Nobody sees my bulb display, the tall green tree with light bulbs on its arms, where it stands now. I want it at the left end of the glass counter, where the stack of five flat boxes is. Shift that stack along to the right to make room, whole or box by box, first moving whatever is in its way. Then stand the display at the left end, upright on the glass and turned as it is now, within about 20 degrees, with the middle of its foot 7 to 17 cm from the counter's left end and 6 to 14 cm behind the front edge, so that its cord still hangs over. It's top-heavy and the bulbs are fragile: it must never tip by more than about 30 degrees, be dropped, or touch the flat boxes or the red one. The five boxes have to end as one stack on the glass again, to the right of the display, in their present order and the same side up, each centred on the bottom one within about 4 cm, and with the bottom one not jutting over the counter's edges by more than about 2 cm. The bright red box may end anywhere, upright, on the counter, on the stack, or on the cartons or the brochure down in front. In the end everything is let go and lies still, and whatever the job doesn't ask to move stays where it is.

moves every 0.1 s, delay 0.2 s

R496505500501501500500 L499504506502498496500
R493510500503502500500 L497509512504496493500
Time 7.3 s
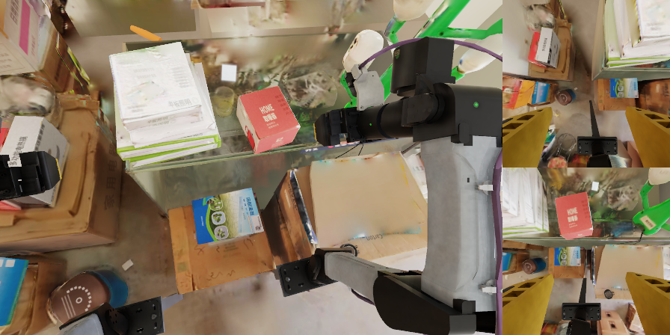C565 R564604322487588545596501527093 L414609286489588546597498526093

R487519501506504500500 L495517524509492485500
R482518502512506500500 L494523535513489479500
R478520505517509501500 L493526545517487474500
R476521509521511501500 L493524552520485471500
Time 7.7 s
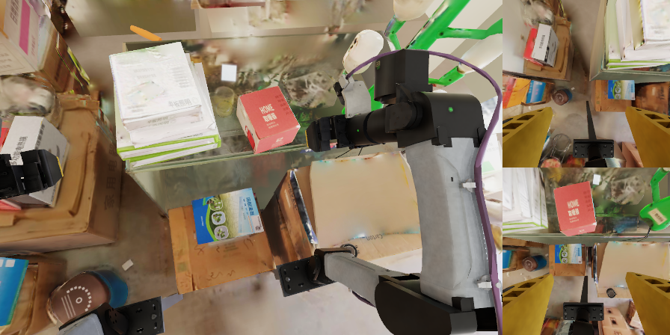C565 R560614320487590541596501527093 L412616289494588548594488533093

R475525514523514502500 L493522556523484470500
R474525517524516502500 L493519557525484470500
R474523520525517503500 L492517558526484470500
R474521521526518504500 L491515559526484470500
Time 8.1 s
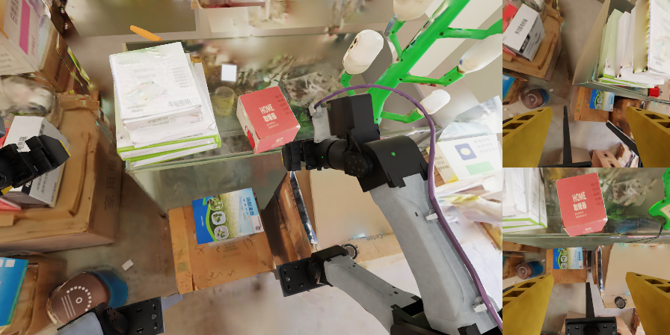C565 R552627317491586550597497524093 L410627299506581558582463544093

R475520521527518506500 L489513560526484470500
R474519521528519506500 L488512559526484470500
R475519522527519507500 L488510559527484470500
R476521524526518507500 L488509559527484471500
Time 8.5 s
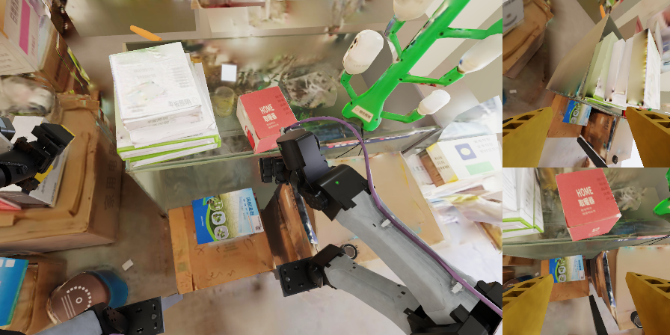C565 R541644317498577564599491514093 L408642315515565574554431549093

R482520526525518507500 L490507562526485473500
R486517527524516508500 L492505565526486475500
R489512528523515508500 L497503570526487477500
R491510528522513508500 L501504571525488478500
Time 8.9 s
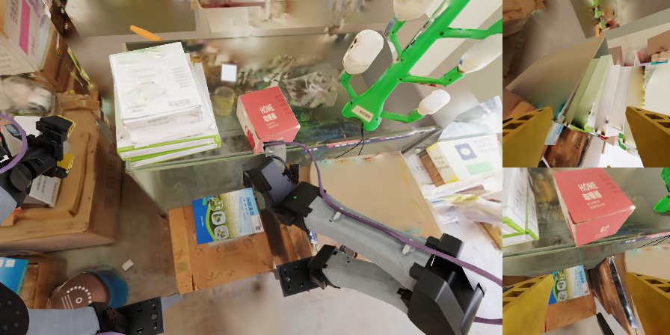C565 R535657319506568573599489503093 L404653328515550585525415546093

R493509527521511507500 L500503570523488481500
R495509526520510507500 L497497571522488484500
R497504524518508507500 L493483562521489490500
R498499522516507506500 L493477551519491493500
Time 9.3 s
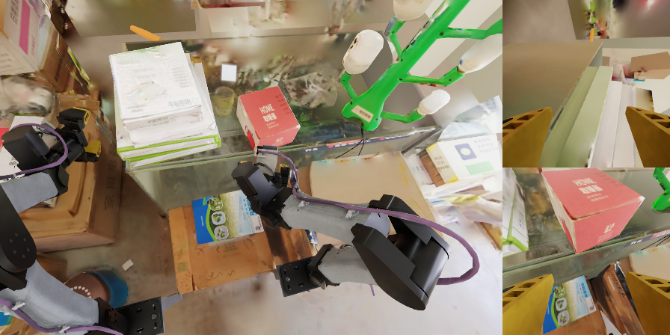C565 R533667325512558581599490492093 L407668347514536592498407537093

R499491516513506505500 L493476532515493497500
R501488512510505503500 L493479520511495499500
R503488507507504502500 L494483511508497501500
R505491505506504501500 L495485509507498501500
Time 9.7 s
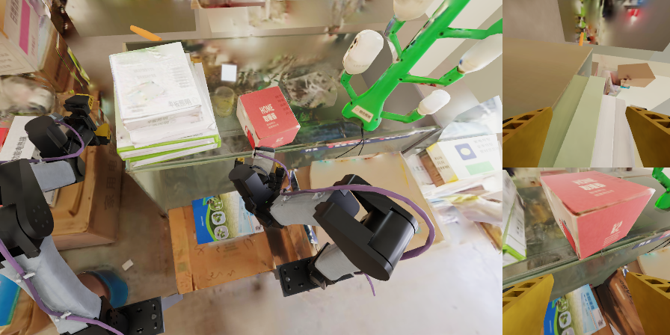C565 R531671329512550586599496488093 L407668360510524597488404525093

R505493504504503500500 L496487509506499502500
R506494504504503499500 L497487509506499502500
R506495503503503499500 L497488509506499502500
R506495503503503499500 L497488509506499502500
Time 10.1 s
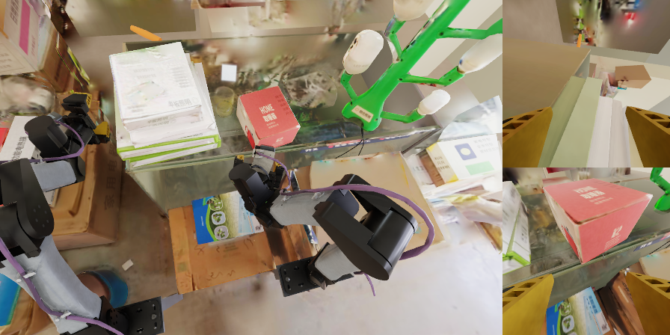C565 R530670330512548587599498487093 L406667360509523597486404524093

R506496503503503499500 L497488509505499502500
R506496503503503499500 L497489508505499503500
R506496503503503499500 L497489508505499503500
R506496503503503499500 L497489508505500502500
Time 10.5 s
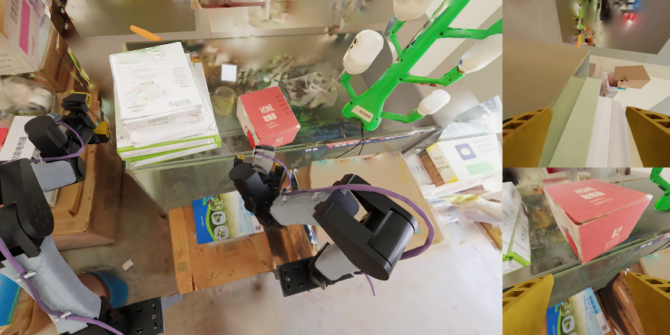C565 R530669330512548587599499487093 L406666360508522597486404523093

R506496502503503498500 L498489508505500502500
R506497502502503498500 L498489508505500502500
R505498501502502498500 L497489508505500503500
R504498501502502498500 L498489508505500502500
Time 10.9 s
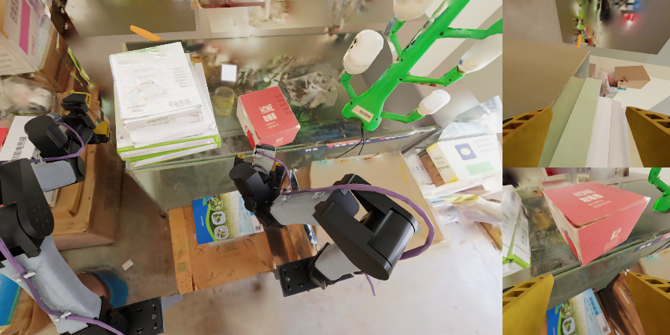C565 R531669330513547587599499486093 L406666360508522597486404523093

R504498501 L498489508505500502500
R504499501 L497489508505500502500
R504499501 L498489508505500502500
R504499501 L498489508505500503500
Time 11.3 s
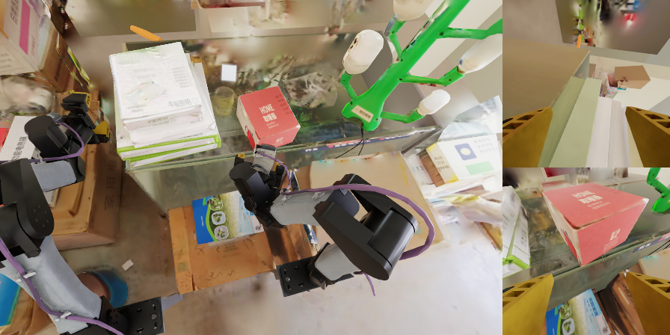C565 R531669330513547588599499486093 L406666360508522597486404523093

R504499501 L497489508505500502500
R504499500 L498489508505500502500
R504499500 L498489508505500502500
R504499501 L497489508505500503500
R504499501 L497489508505500503500
R505500509 L497489508505500502500
R507500518 L498489508505500502500
R508501528 L497489508505500503500
R503498536 L497489508505499503500
R496495541502497503500 L497489508505499502500
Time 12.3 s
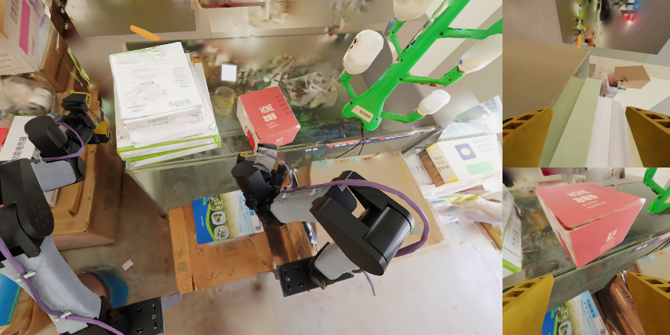C565 R535671333518547586598495482093 L406666360508522597486404523093

R493493543503496503500 L498489508505500502500
R493493543503496503500 L498489508505500502500
R494493543503497503500 L498489508505500503500
R498490545504498503500 L498489508505500503500
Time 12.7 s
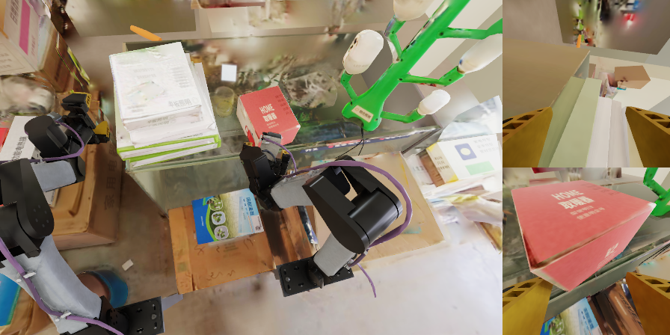C565 R537672343519547586598495481093 L406666360508522597486404523093

R502487547505500503500 L498489508505500502500
R502487547505501503500 L498489508505500502500
R502488546505501502500 L498489508505500502500
R502490545504500502500 L498489508505500502500
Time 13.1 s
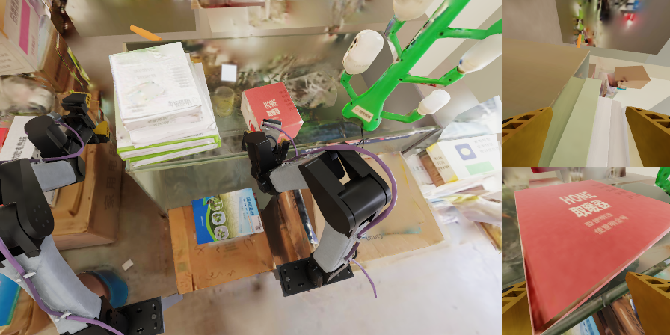C565 R538672355518547586598496481093 L406666360508522597486404523093

R501491543503499502500 L498489508505500503500
R501492543502499501500 L498490507505500502500
R501493543 L499494505503500502500
R501495542501499500500 L500497503
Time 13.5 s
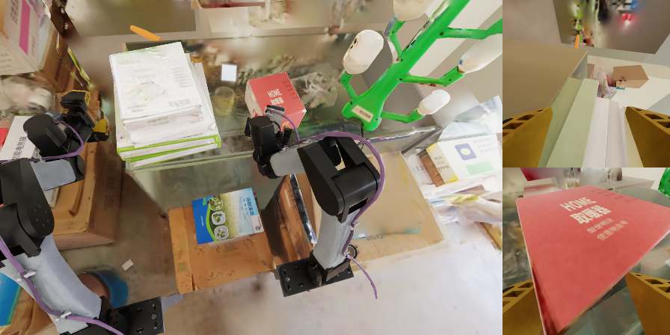C565 R540671367521545587597498478093 L406665361508520598487403521093

R503496541 L500498503
R505497540500500500500 L500498503
R507498539 L500498503
R509498538499500500500 L500498503
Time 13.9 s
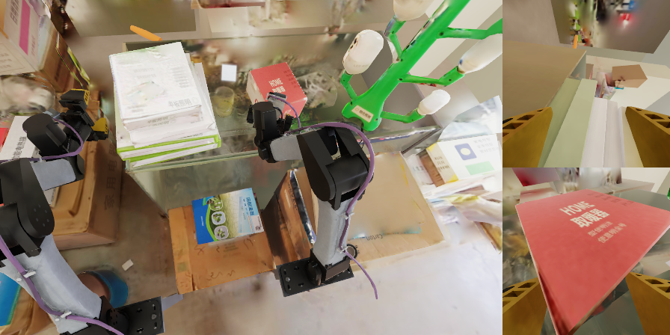C565 R542670379522544587597499476093 L405664362508519598487403520093

R510499537499500500500 L500498503
R512499537499501500500 L500498502
R514500536
R516501535499501500500
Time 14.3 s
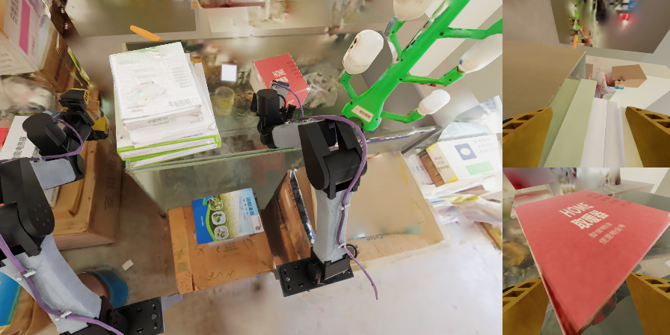C565 R545670390524544586596499474093 L405664362508519598488403520093

R518501534499501500500
R519502534498502499500
R520503533498502499500
R522503532
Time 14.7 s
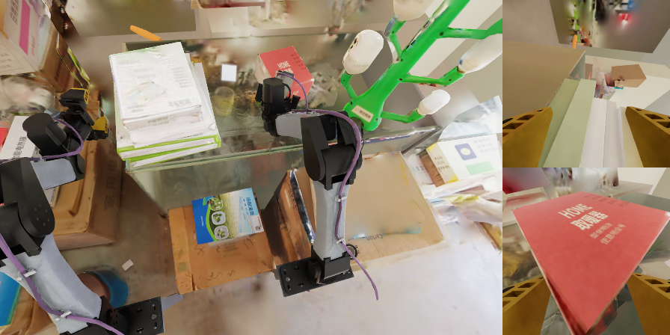C565 R550670400526544586596500471093 L405664362508519598488403519093

R524503530498502499500
R526503530498502500500
R528504530498503500500
R529504528498503500500
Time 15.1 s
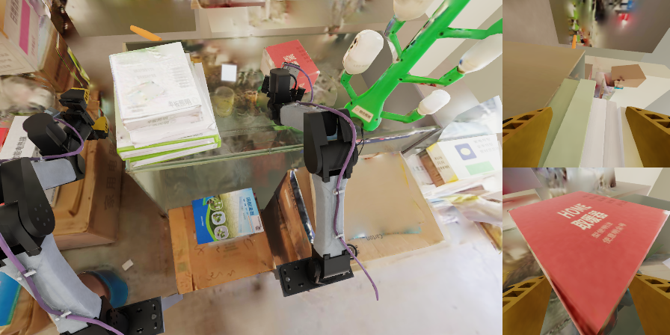C565 R557670411529544585595499468093 L405664362508518598488403519093

R530505527497503499500
R531505526497503499500
R532506526497503499500
R532506526497503500500
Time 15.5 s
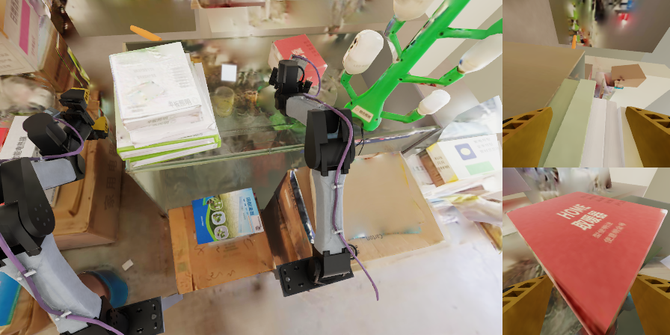C565 R563670419532544584593499464093 L405664362508518598488403519093

R532507525497503500500
R529507522497503500500
R526508518497502500500
R518508510496501500500
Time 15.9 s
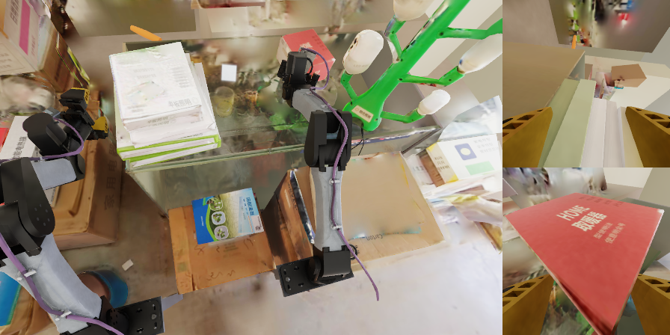C565 R572669428536543583592500461093 L405664362508518598489403519093

R511509504496500500500
R507508500497500499500
R506508500
R506508501
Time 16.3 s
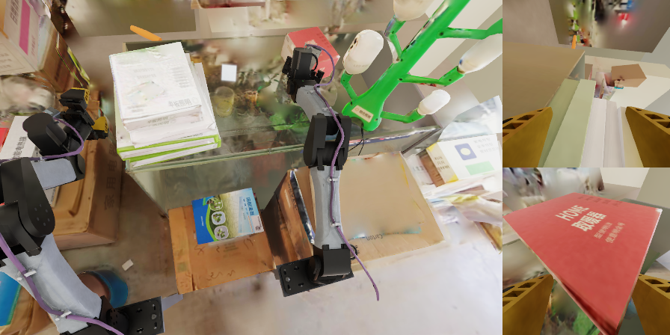C565 R576669431537544582591500459093 L405664362508518598489403519093

R506508500
R506508500
R506508500
R506508500
R506509500
R505508501
R505507501
R505507500
R505507500
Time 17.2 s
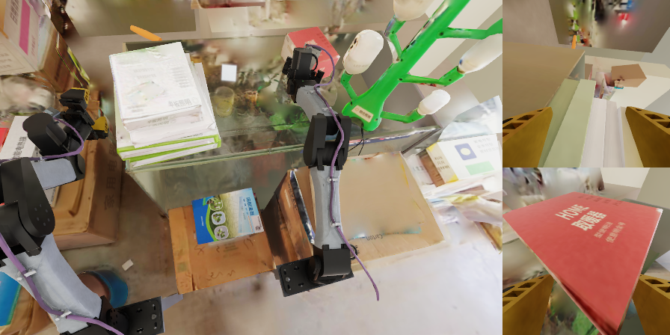C565 R576670431537544582591499459093 L405664362508518598489403519093

R505507500
R505507500
R505506500
R505506500
R505506500
R505506500
R505506500
R504506499
R504505499
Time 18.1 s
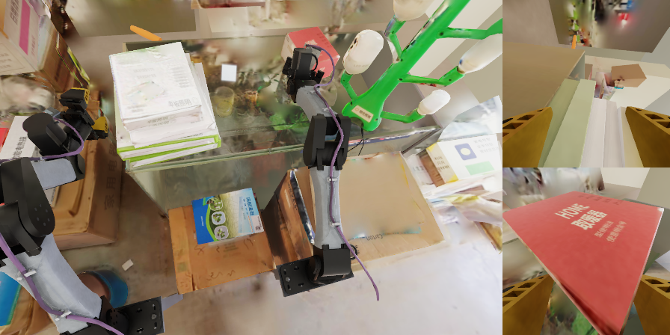C565 R576670431537544582591499460093 L405664362508518598489403519093

R503505499
R503505499
R503505498
R494504488498499500500 L509500503
R485504478497498501500 L518499505
R478496459498498500500 L528498507
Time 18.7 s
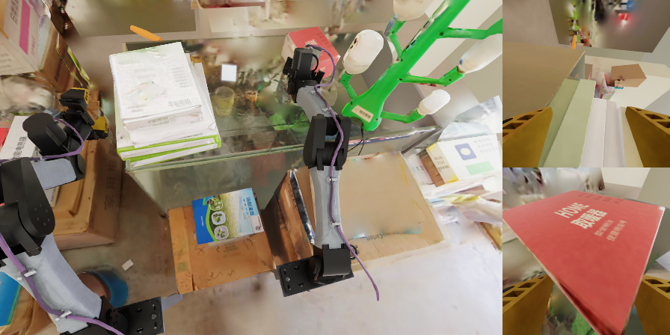C565 R576671432536544582592499460093 L405664362507518598489403519093

R469462453506498500500 L532497507
R470446444510498500500 L534499506500501498500
R469437443514498500500 L535500505500503497500
R480425446519497499500 L538502504500505495500
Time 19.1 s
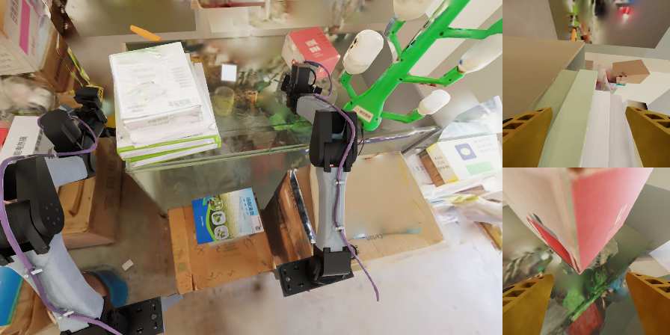C565 R576680416537553576592493461093 L415664365509519598491402519093

R494413451524498499500 L554503505500510494500
R510403455528498498500 L569504506500515493500
R518398456529497498500 L582506507500519492500
R525400455529496498500 L585507507499520491500
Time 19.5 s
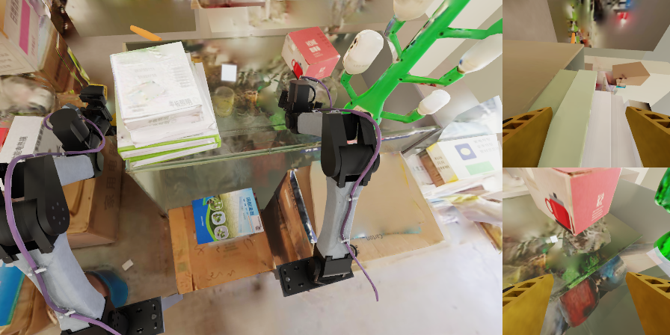C565 R572671392535550579593492464093 L417663367504518598492402518093

R526404454528495498500 L584508507498520491500
R522408452527493497500 L581508505497519491500
R518412450525491496500 L578507504497519491500
R519414453525490496500 L575506503497518491500
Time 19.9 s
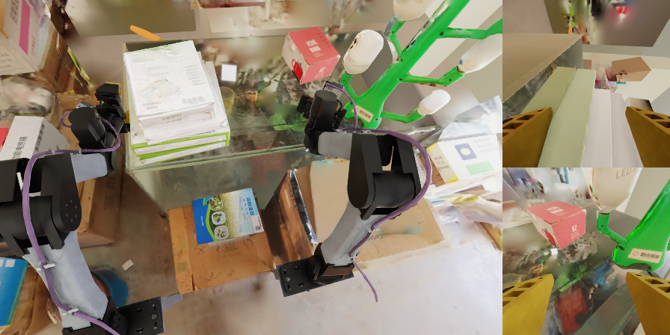C565 R584654377538538584592494461093 L426664370507516598493402516093

R521416456524490496500 L573505503497518492500
R526419464523489495500 L572505503497518492500
R527423469521488495500 L573504503497518492500
R531426478519487494492 L574504503497518492500
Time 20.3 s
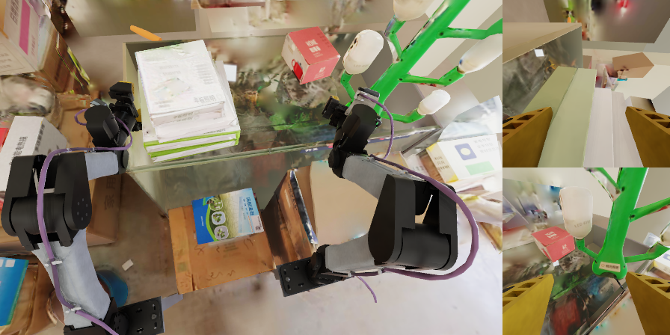C565 R597635362537523590593498462093 L433664373508516598492402516093

R531429483517487494492 L575503502497517492500
R526432497516486494492 L575504502497517492500
R520431508515486494500 L575504502497517492500
R509445523512486494500 L575504501497518492500
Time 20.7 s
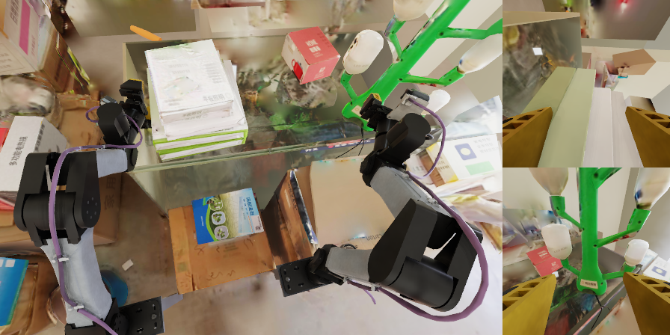C565 R619617353537508592593501463084 L441664376509515598493401515093

R504464533508488497500 L575505501496517492500
R497480534504490498500 L574505500496517493500
R494483531504492499500 L574505500496517493500
R489481518504494499500 L575504499497517493500
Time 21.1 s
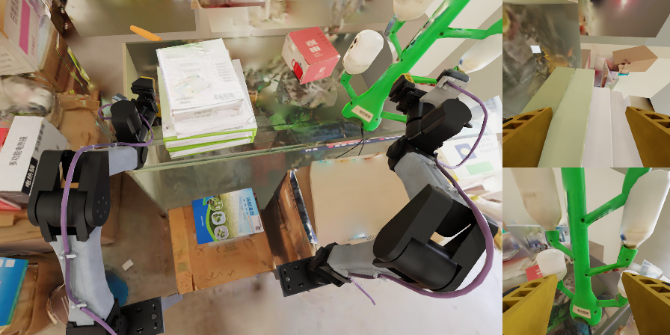C565 R627607361532500595595500468083 L447664378511514598493401515093

R486481509505494499500 L575505499496517493500
R483482503504495499500 L581505501496517493500
R483482502505495499500 L588505503496518493500
R483482502505495499500 L599504505497518493500
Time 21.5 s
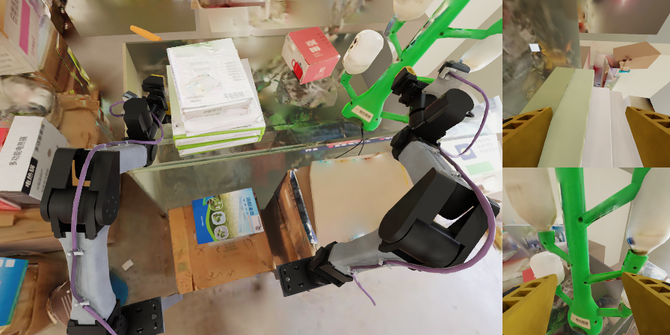C565 R630607366531500595595500469083 L454664381511514598493401515093

R483482502505495499500 L607503506497518492500
R483482502505495498500 L613503505497518492500
R483482502505495498500 L614503504496518492500
R485482501504495498500 L611502502496518493500
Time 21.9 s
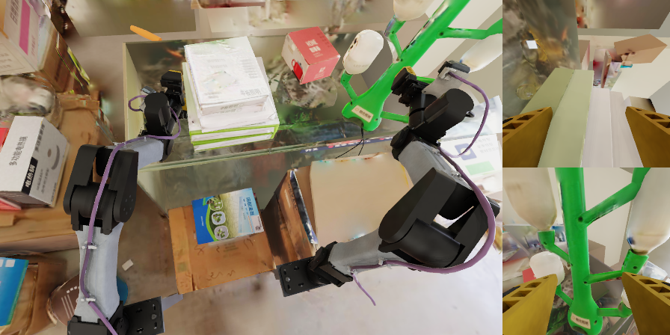C565 R630607366531500595595500469083 L467664388513513598493401514093

R486482501505495498500 L607503500495517493500
R486482501505496498500 L594504497495516493500
R487482500505496499500 L582504494495515493500
R487482500505496498500 L569504490494514501500
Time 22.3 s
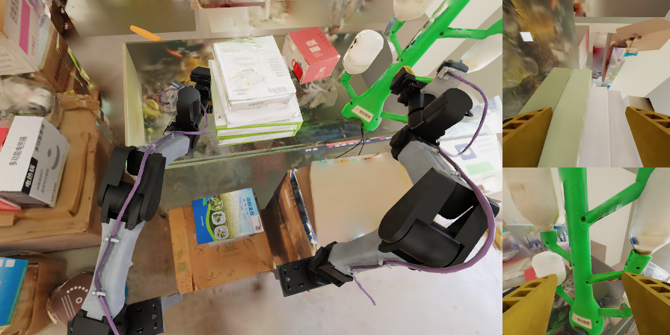C565 R629607367530500596596500470083 L488664394518512598493401513093

R487482500505496498500 L560504488494513509500
R487482500505496498500 L554505488493512515500
R487482500505496498500 L552505488494511519500
R487482500505496498500 L549504487495511514500
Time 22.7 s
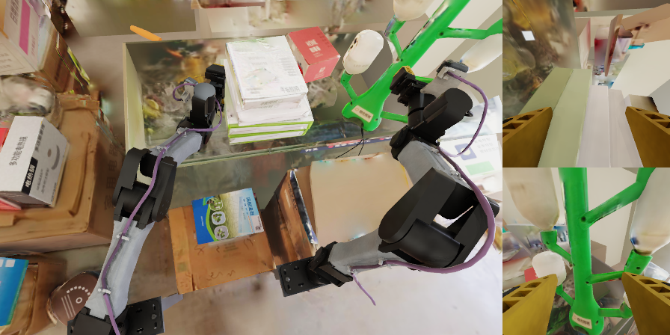C565 R629607367530500596596500470083 L496664396519515597499401516093

R489483500504497498500 L546505485497511507500
R492483499504498499500 L544505485497512502500
R495483497504499499500 L544505485498512501500
R497483497504499499500 L517506486496507503500
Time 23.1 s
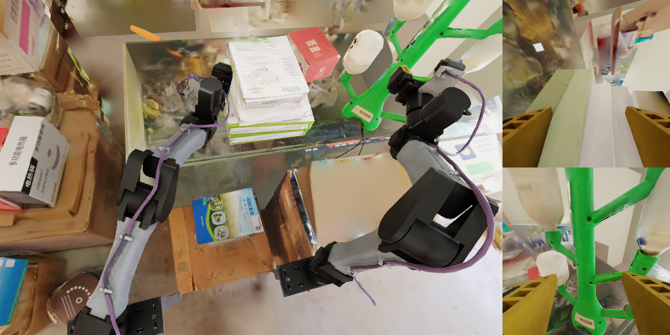C565 R627607368527500596596500473083 L497663397515521597512403519093

R497484497504500499500 L489508487495502505500
R497484496504500498500 L461506481494499506500
R497484496504500498500 L434495478494496507500
R497484496504500498500 L433476482498497505500
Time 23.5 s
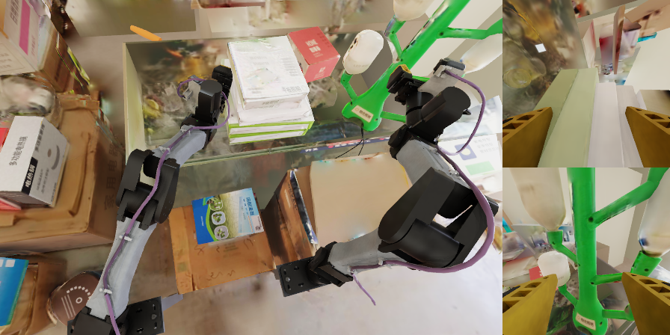C565 R626607368526500596596500474083 L497667395515524596515404522094

R498484496504500498500 L439464489502497502500
R498484496504500498500 L466464494504500500500
R497484496504500499500 L492468494504503499500
R497484496504500498500 L507473494504505499500
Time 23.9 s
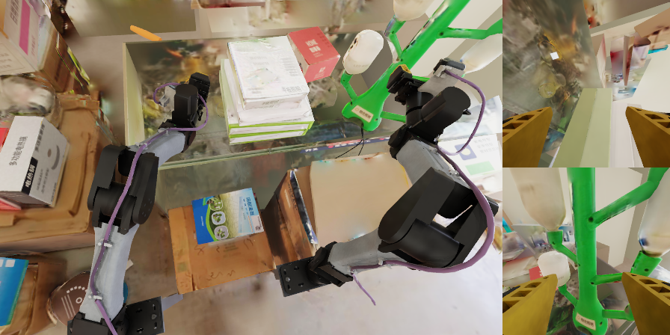C565 R626607368526500596596500474083 L474669389506532595518406530094

R497484496504500498500 L508476493503504499500
R498484496504500498500 L506477494503504499500
R497484496504500498500 L504476494503503499500
R497484496504500498500 L504476494503503499500
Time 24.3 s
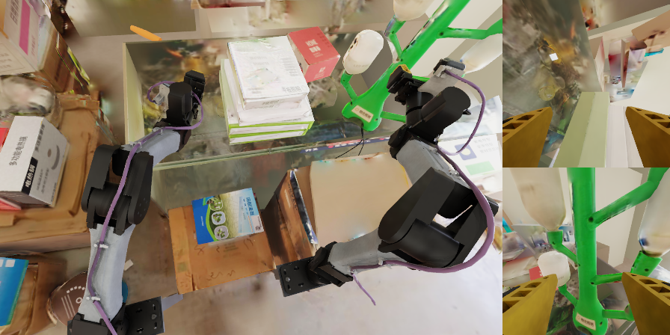C565 R626607368526500596596500474083 L475668389508531595518406529094

R497484496504500498500 L504476494503503499500
R498484496504500498500 L504476494503503499500
R498484496504500498500 L504476495503503499500
R498485496504500499500 L504476495503503499500
R498485496504500499500 L504476495503503499500
R498485496504500498500 L504475495503503499500
R498485496504500498500 L503476495503503499500
R498485496504500498500 L503476496503503499500
R498485496504500498500 L503479496502502499500
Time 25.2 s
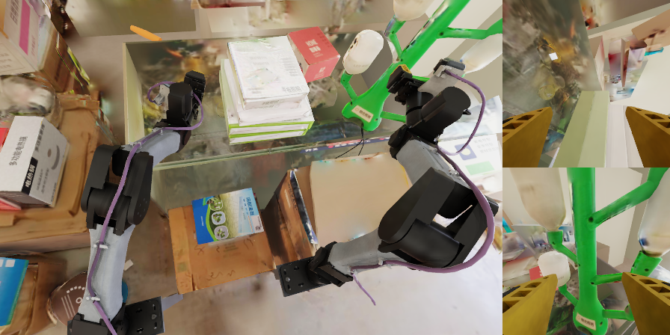C565 R626606368526500596596500474083 L475668389509530595518406529094

R498485496504500498500 L502482496
R498485496504500498500 L502482496
R498486497504500498500 L502482496
R498490498 L502482496
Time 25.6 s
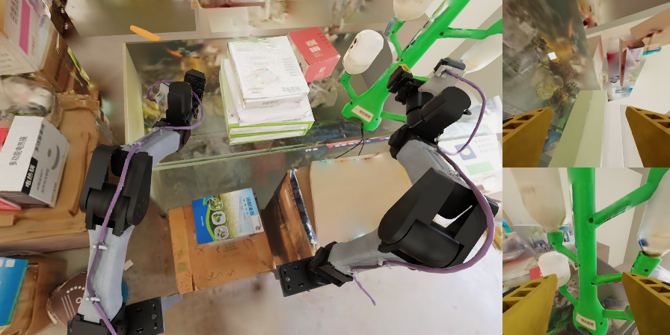C565 R626606368526499596596500474083 L475667389509530595518406528094

R499496499 L502482496
L502482496
L502484497
L502491498
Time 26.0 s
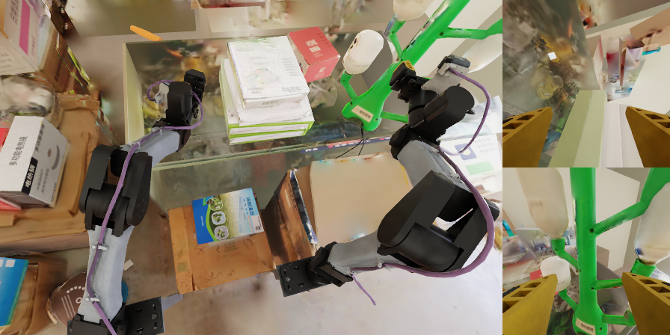C565 R626602367526496596596499474083 L475665389510529595518406527094

L501501498
L501508498
L500509498
L500509498
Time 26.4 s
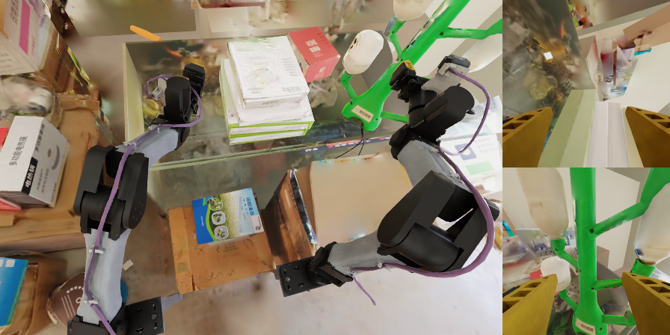C565 R626602367526496596596499474083 L476660389510526596518405524094

L500509498
L500508498
L500507499
L500507499
R503501511 L500507499
R506500521499499501500 L500507499
R510499536 L500507499
R515509548497499502500 L500507499
R516524549493499504500 L500507499
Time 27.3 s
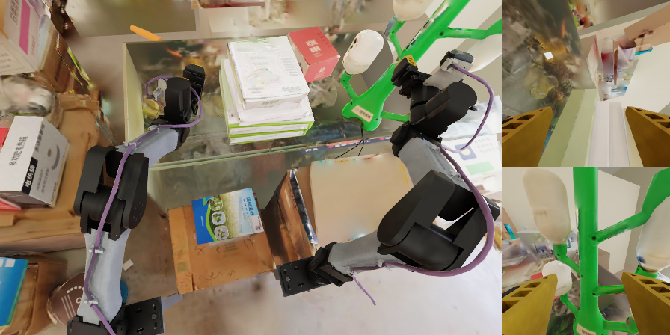C565 R625597369525491596597498475083 L476660388511527596518405525094

R516533544491500505500 L500507499
R516532537491501505500 L500506499
R515529533491502505500 L500506499
R514530532491502505500 L500506499
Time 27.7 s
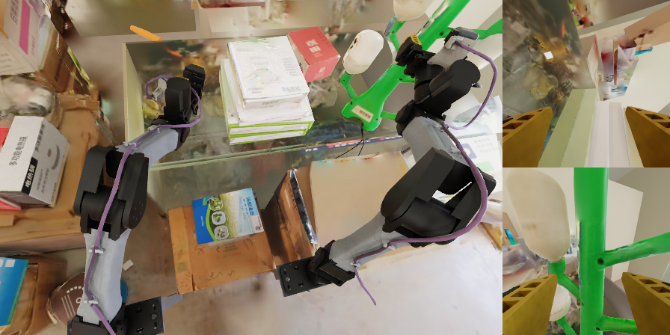C565 R628594382522488597597497477083 L476660388511527596518405525094

R514532532491502505500 L500506499
R511531525491502504460 L500505499
R509530517492502504460 L500505499
R507527511493502503460 L500505500
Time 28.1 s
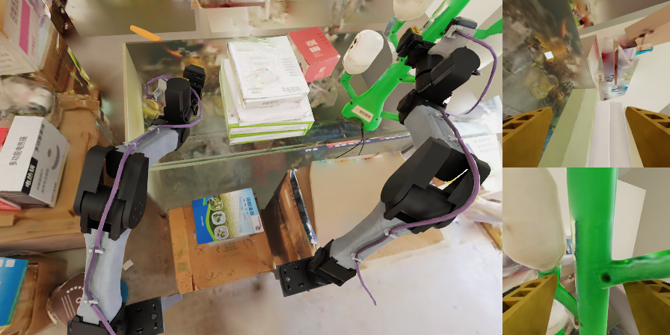C565 R630594389522489597598498478073 L476661388511527596518405525094

R508525509493503501460 L500504500
R508525509493503501460 L500504500
R508525509493503501460 L500504500
R506497504501503497490 L500504500
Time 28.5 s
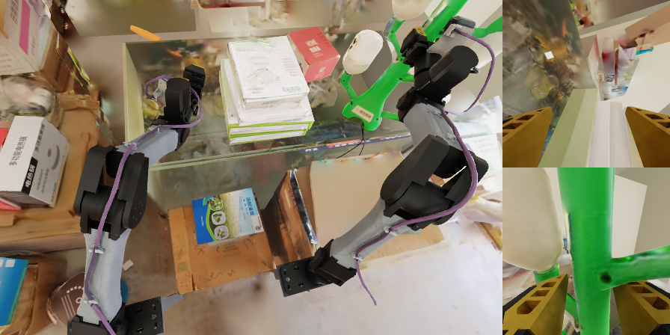C565 R630595390521490597598500479053 L476661388511527596518405525094

R503469499509503493490 L500504500
R499442490517503489490 L500504500
R495415482525503486490 L500503500
R491395474530503483490 L500503500
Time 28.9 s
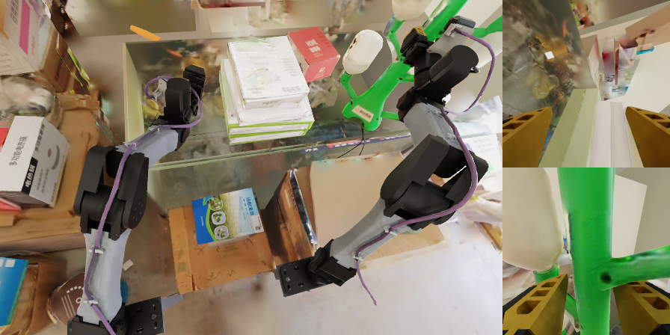C565 R630595390521490597598500479053 L476661388511528595518405526094

R488374466536503481490 L500502500
R487366463537503480490 L500502500
R486358460538503480490 L500502500
R486355457539503480490
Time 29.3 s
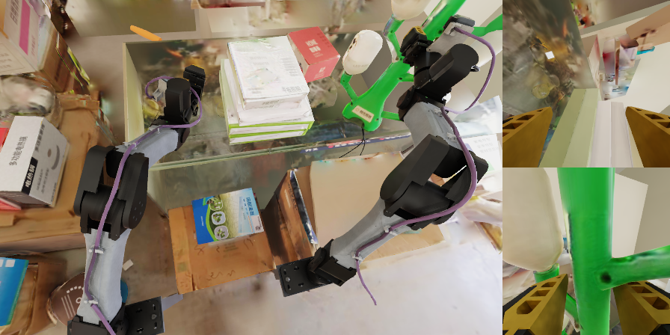C565 R630595391521492597598500479053 L476661388511528595518405526094

R485353455539502480490
R484353449539501480490
R483353444538501480490
R482354432537498479490 L500502500
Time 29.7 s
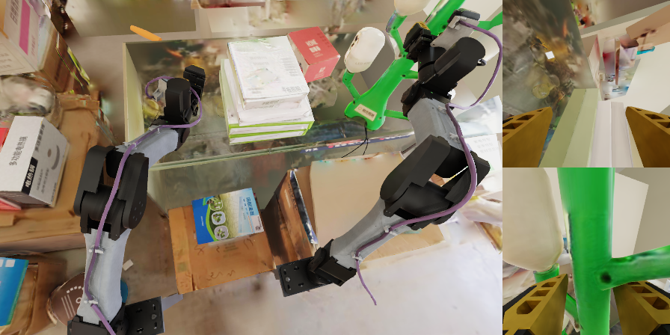C565 R630592391521493597598499479053 L476661388511528595518405526094

R480350420537497477490
R479346408537495475490
R476343399538495474490
R472344405538494473490
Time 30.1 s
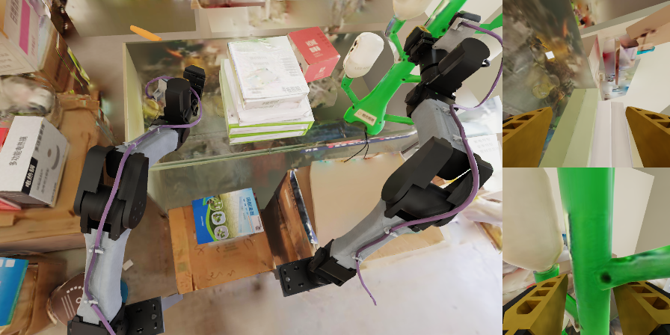C565 R631593389519498598598500481053 L476661388511528595518405526094

R467352414537493473490
R464363432536494474490
R464378444534495476490
R466388453533496478490
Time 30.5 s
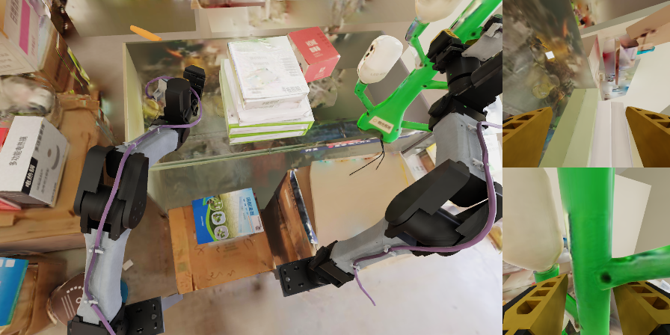C565 R634583374516494598599497483053 L476661388511528595518405526094

R469392456532497479490
R471391455533499479490
R472388455534500478490
R472387455534500478490
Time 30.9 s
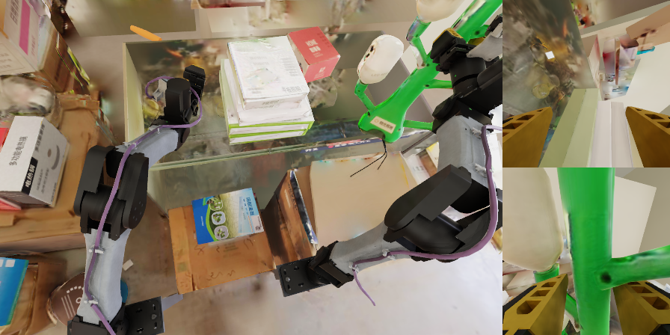C565 R633581372512493599599497487053 L476661388511528595518405526094

R473387455534500478490
R473386455534500478490
R473386455534500478490
R469390448533499478490 L490500495
R465393442531499479490 L481500490500498500500
R453391430531496478490 L462496480501496500500
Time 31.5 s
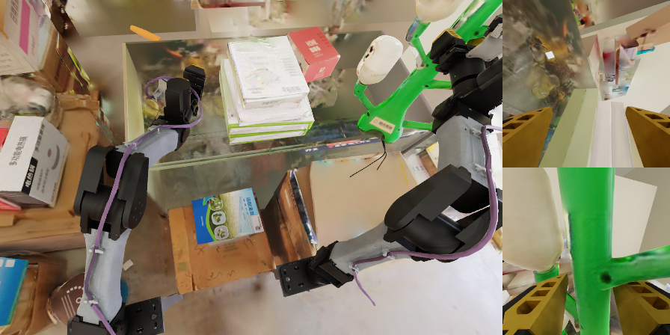C565 R633582372512493599599497488053 L476662388511528595518405526094

R442383421532493477490 L446478476504494500500
R432374410533490476490 L429456474509492499500
R426370403534488475490 L421451473511491499500
R423374401533487476490 L423454471511492500500
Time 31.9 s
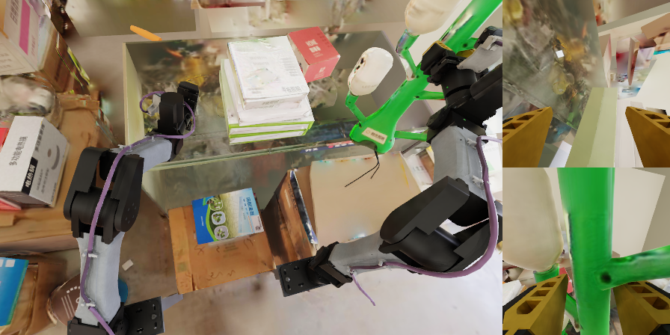C565 R627585366509498600600500491053 L468671378508537592518408535093

R422385404531487477490 L428459470510494500500
R421399411529487479490 L431462469510495501500
R422415419525488482490 L432463469510495501500
R422427427524491486490 L431463468509495501500
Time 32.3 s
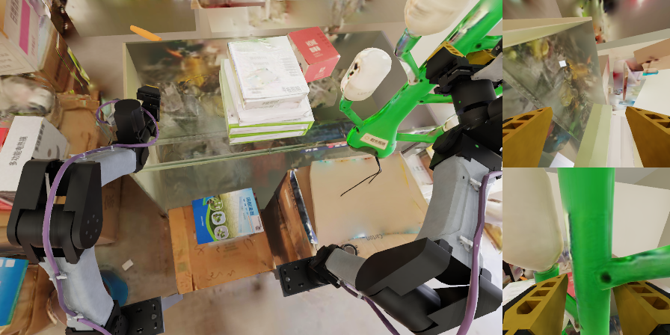C565 R610570346496489599600495504053 L442666367498536593514408536093

R423434433524494488490 L431463468509495502500
R421434438526496492490 L432464467509495502500
R425432440529499496490 L433466466508495503500
R437429442531504503490 L434469465507496503500
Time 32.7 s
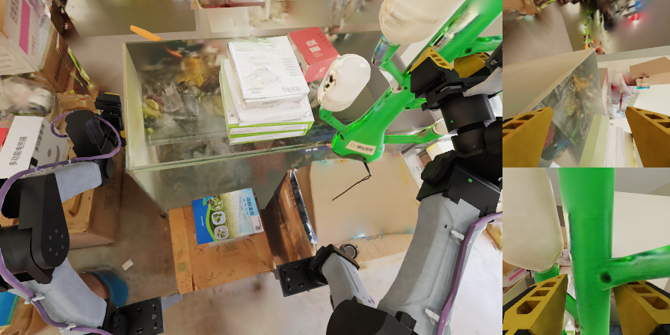C565 R588563331481485597598493518053 L419663355490535593509407536093

R451428444532509509490 L434470465507497503500
R466433451528513516490 L434472464506497503500
R479437457524516522490 L435474463505497503500
R486444466519519524490 L441477464504497503500
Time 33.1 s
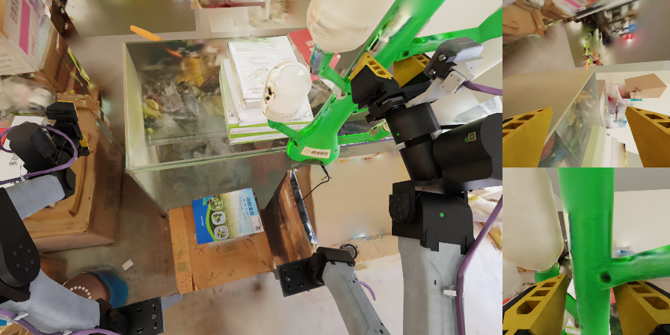C565 R558561322466482592594496534053 L396659343482532593506406534093

R490446472515520526490 L446479466503498503500
R488446478513520526490 L459480474503499503500
R486446484512520527490 L469479481503501503500
R482439484513518529490 L483478492503502503500
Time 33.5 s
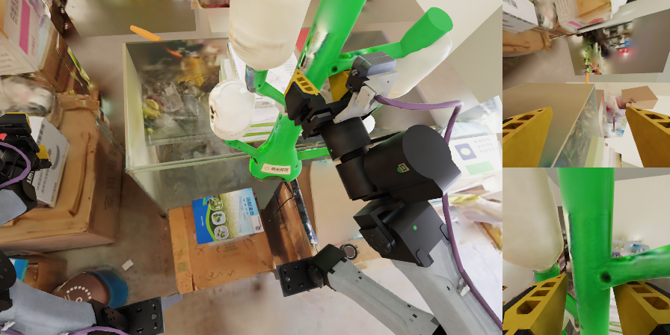C565 R533567316464490593593498536053 L375657331475531592503406533093

R480431482514515533490 L491477499504502504500
R480422483515514537490 L495477502504502504500
R480415486515512540490 L495477502504502504500
R483412494515512542490 L495478502504501504500
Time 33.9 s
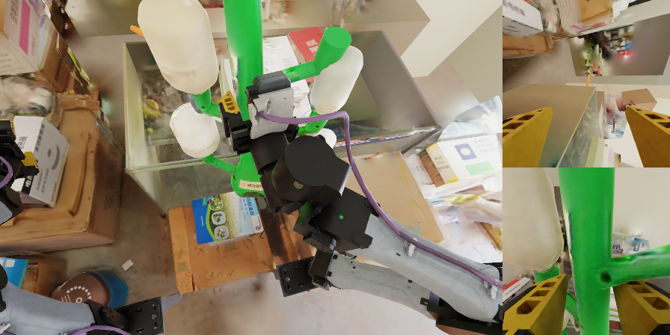C565 R509578314469500595594487530053 L370657327475531592502406533093

R485415501514511542490 L494478502504501504500
R489421509512512539490 L493478502504500504500
R491427514511511536490 L493478502504500504500
R492433520511510533490 L493478502504500504500
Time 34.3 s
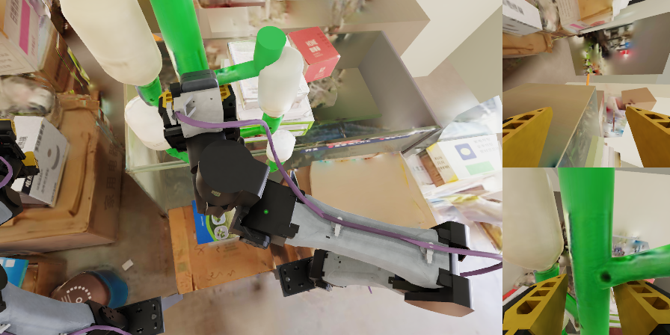C565 R489576314477494597597490523053 L371657327476531592503406533093

R492437525511510532490 L493478502504500504500
R492440532512510531490 L493478502504500504500
R495441540512511530490 L494479501503500504500
R497442543513511529490 L496484499502500503500
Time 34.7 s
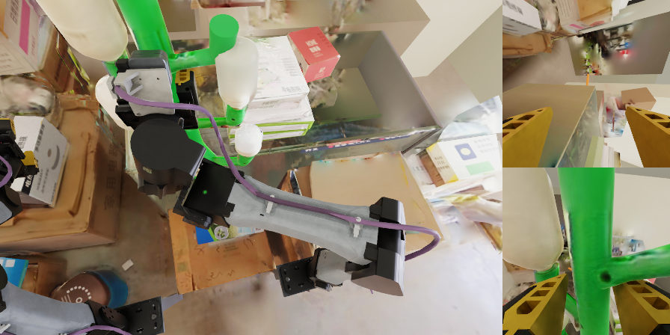C565 R475577321487492599599494512053 L370656328476531592503405532093

R497441543513510528490 L498489499
R498441538514509527490 L499494499
R498441534514507526490 L499497499
R505445522513505523490 L499496499
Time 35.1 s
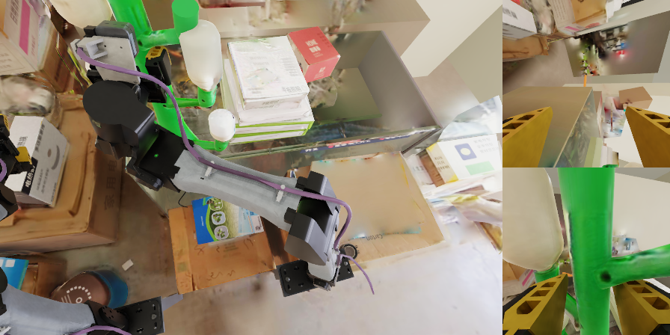C565 R463580338501491600600497498053 L369653328475528593506405530093

R511449513512502521490 L498496499
R516456504511500518490 L498496499
R518459500511499517490 L498496499
R519462498512498518490 L498496499
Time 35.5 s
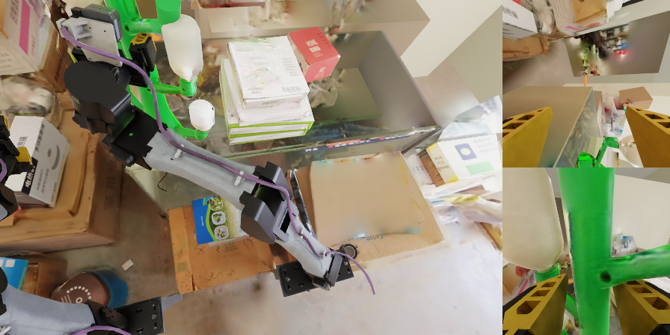C565 R456583348510489599599503490053 L369653328475528593505405531093

R518466498513497519490 L498496499
R516473499512497517490 L499496499
R514475501511498516490 L500496500
R513476502509498514490 L500497500
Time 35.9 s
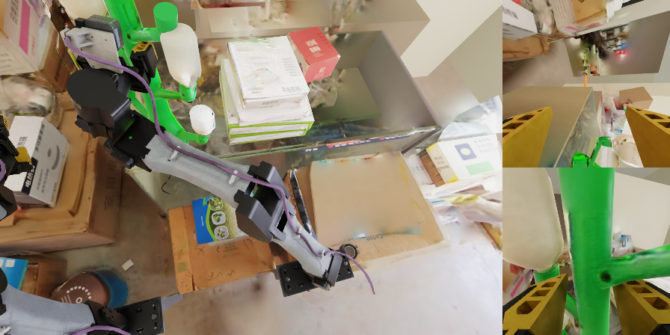C565 R455589348512490599599500488053 L369653328475528593506405531093

R511479503509499513490 L500498500
R509487504507499511490
R506501506504500507490
R503515508502500503490
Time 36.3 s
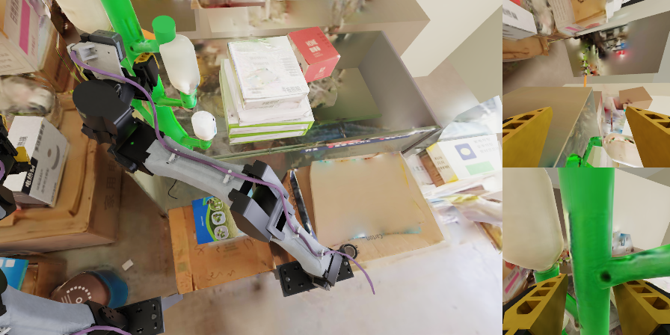C565 R455595349512491599599496487053 L369652328475528593506405530093

R500529510499500499490
R498528510499500498529
R497528510499499498529
R496527510498499497525
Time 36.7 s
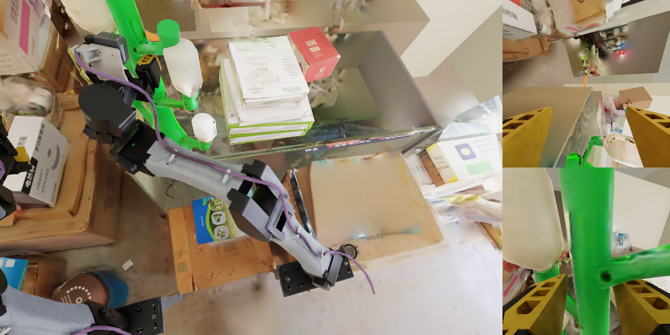C565 R456595349514490598599498485055 L369652328475528593506405530093

R496526510498499495500
R496525510498499494500
R496525510497499494500
R496525510497499494500
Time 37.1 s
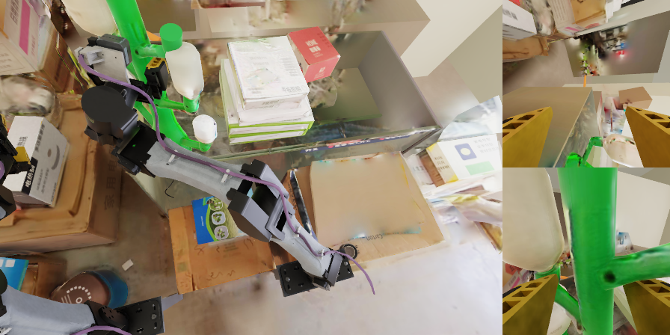C565 R457596349515490598599502485081 L369652328475528593506405530093

R495532509497500492500
R494540507496500490500
R497531497497498493500
R499519486498496495500
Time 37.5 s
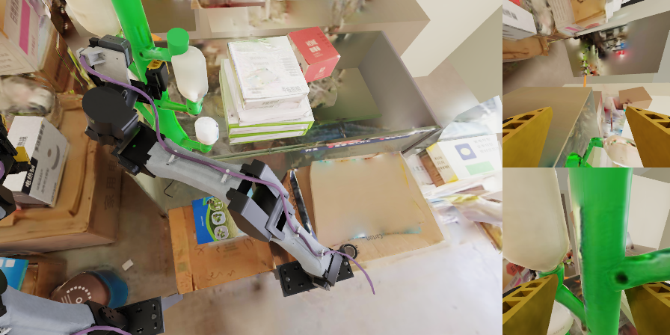C565 R457596349515490598599503486081 L369652328475528593506405530093

R500511472499493497500
R499494457501491500500
R497486443502488504500
R494488437502487504500
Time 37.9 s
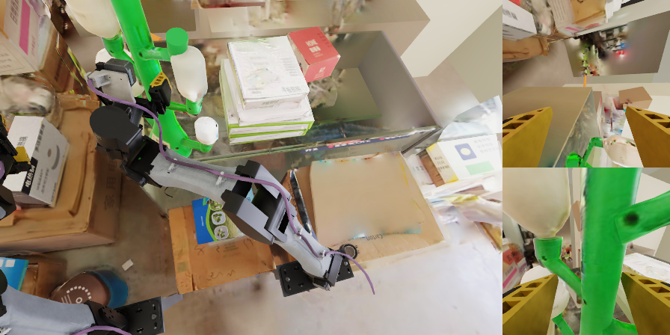C565 R456607345511493599599494488081 L369652328475528593506405530093

R494497447501489501500
R495505461500491499500
R500507482500496497500
R503505495500499497500
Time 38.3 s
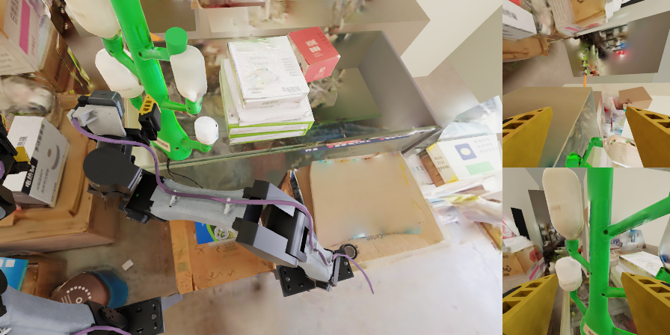C565 R453603324497491600600500503081 L369652328475528593506405530093

R505501502
R506501504500501497500
R506502504499501496500
R505502504499501495500
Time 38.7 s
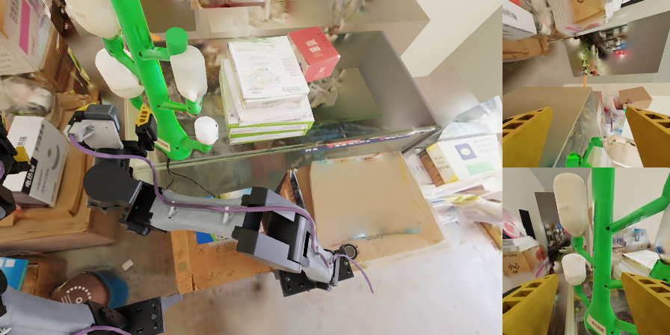C565 R452604320494490599600501506081 L369652328475528593506405530093

R505503504499501495500
R505503504499501495500
R505503504499501495500
R505503504499501495500
R505503504499501495500
R504503503499501495500
R503502503499501496500
R502502503499501496500
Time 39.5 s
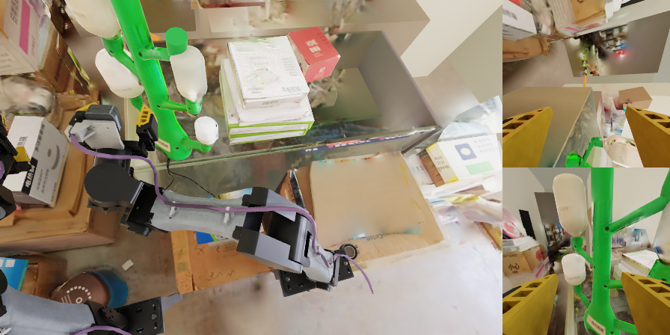C565 R452604320494490599600501506081 L369652328475528593506405530093

R501504504499501496500
R501504504499501496500
R502504504500501496500
R502503503500501497500
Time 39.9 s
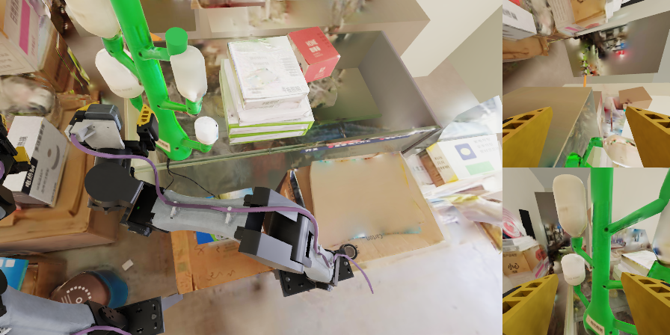C565 R453604320494490599600501506081 L369652328475528593506405530093

R502503503500501497500
R501503503
R501502503
R501502503
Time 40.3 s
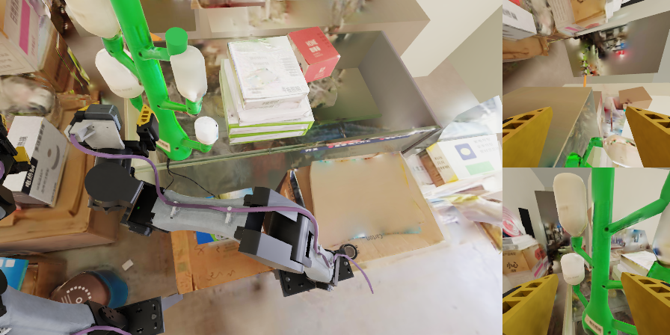C565 R453604320494491599600499506081 L369652328475528593506405530093

R501502503
R502502503
R501503503
R501502503
R501502503
R501502503
R501502503
R501502503
R501502502
R500502501
R499502500
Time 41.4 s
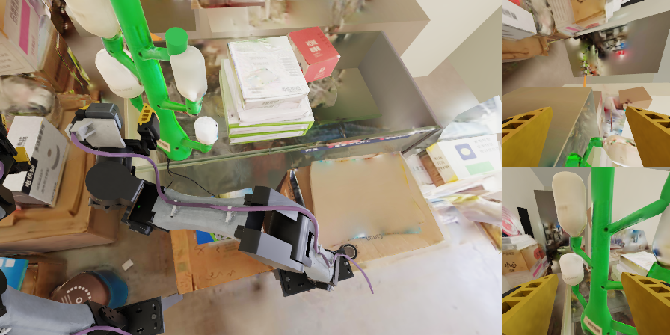C565 R453604321495491599600498505081 L369652328475528593506405530093

R499502499
R499502499
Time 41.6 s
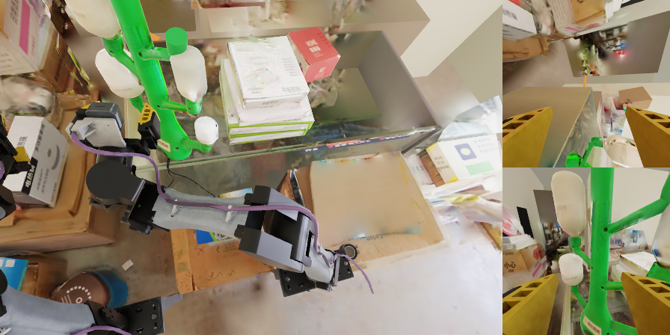C565 R453604321495491599600498505081 L369652328475528593506405530093

done
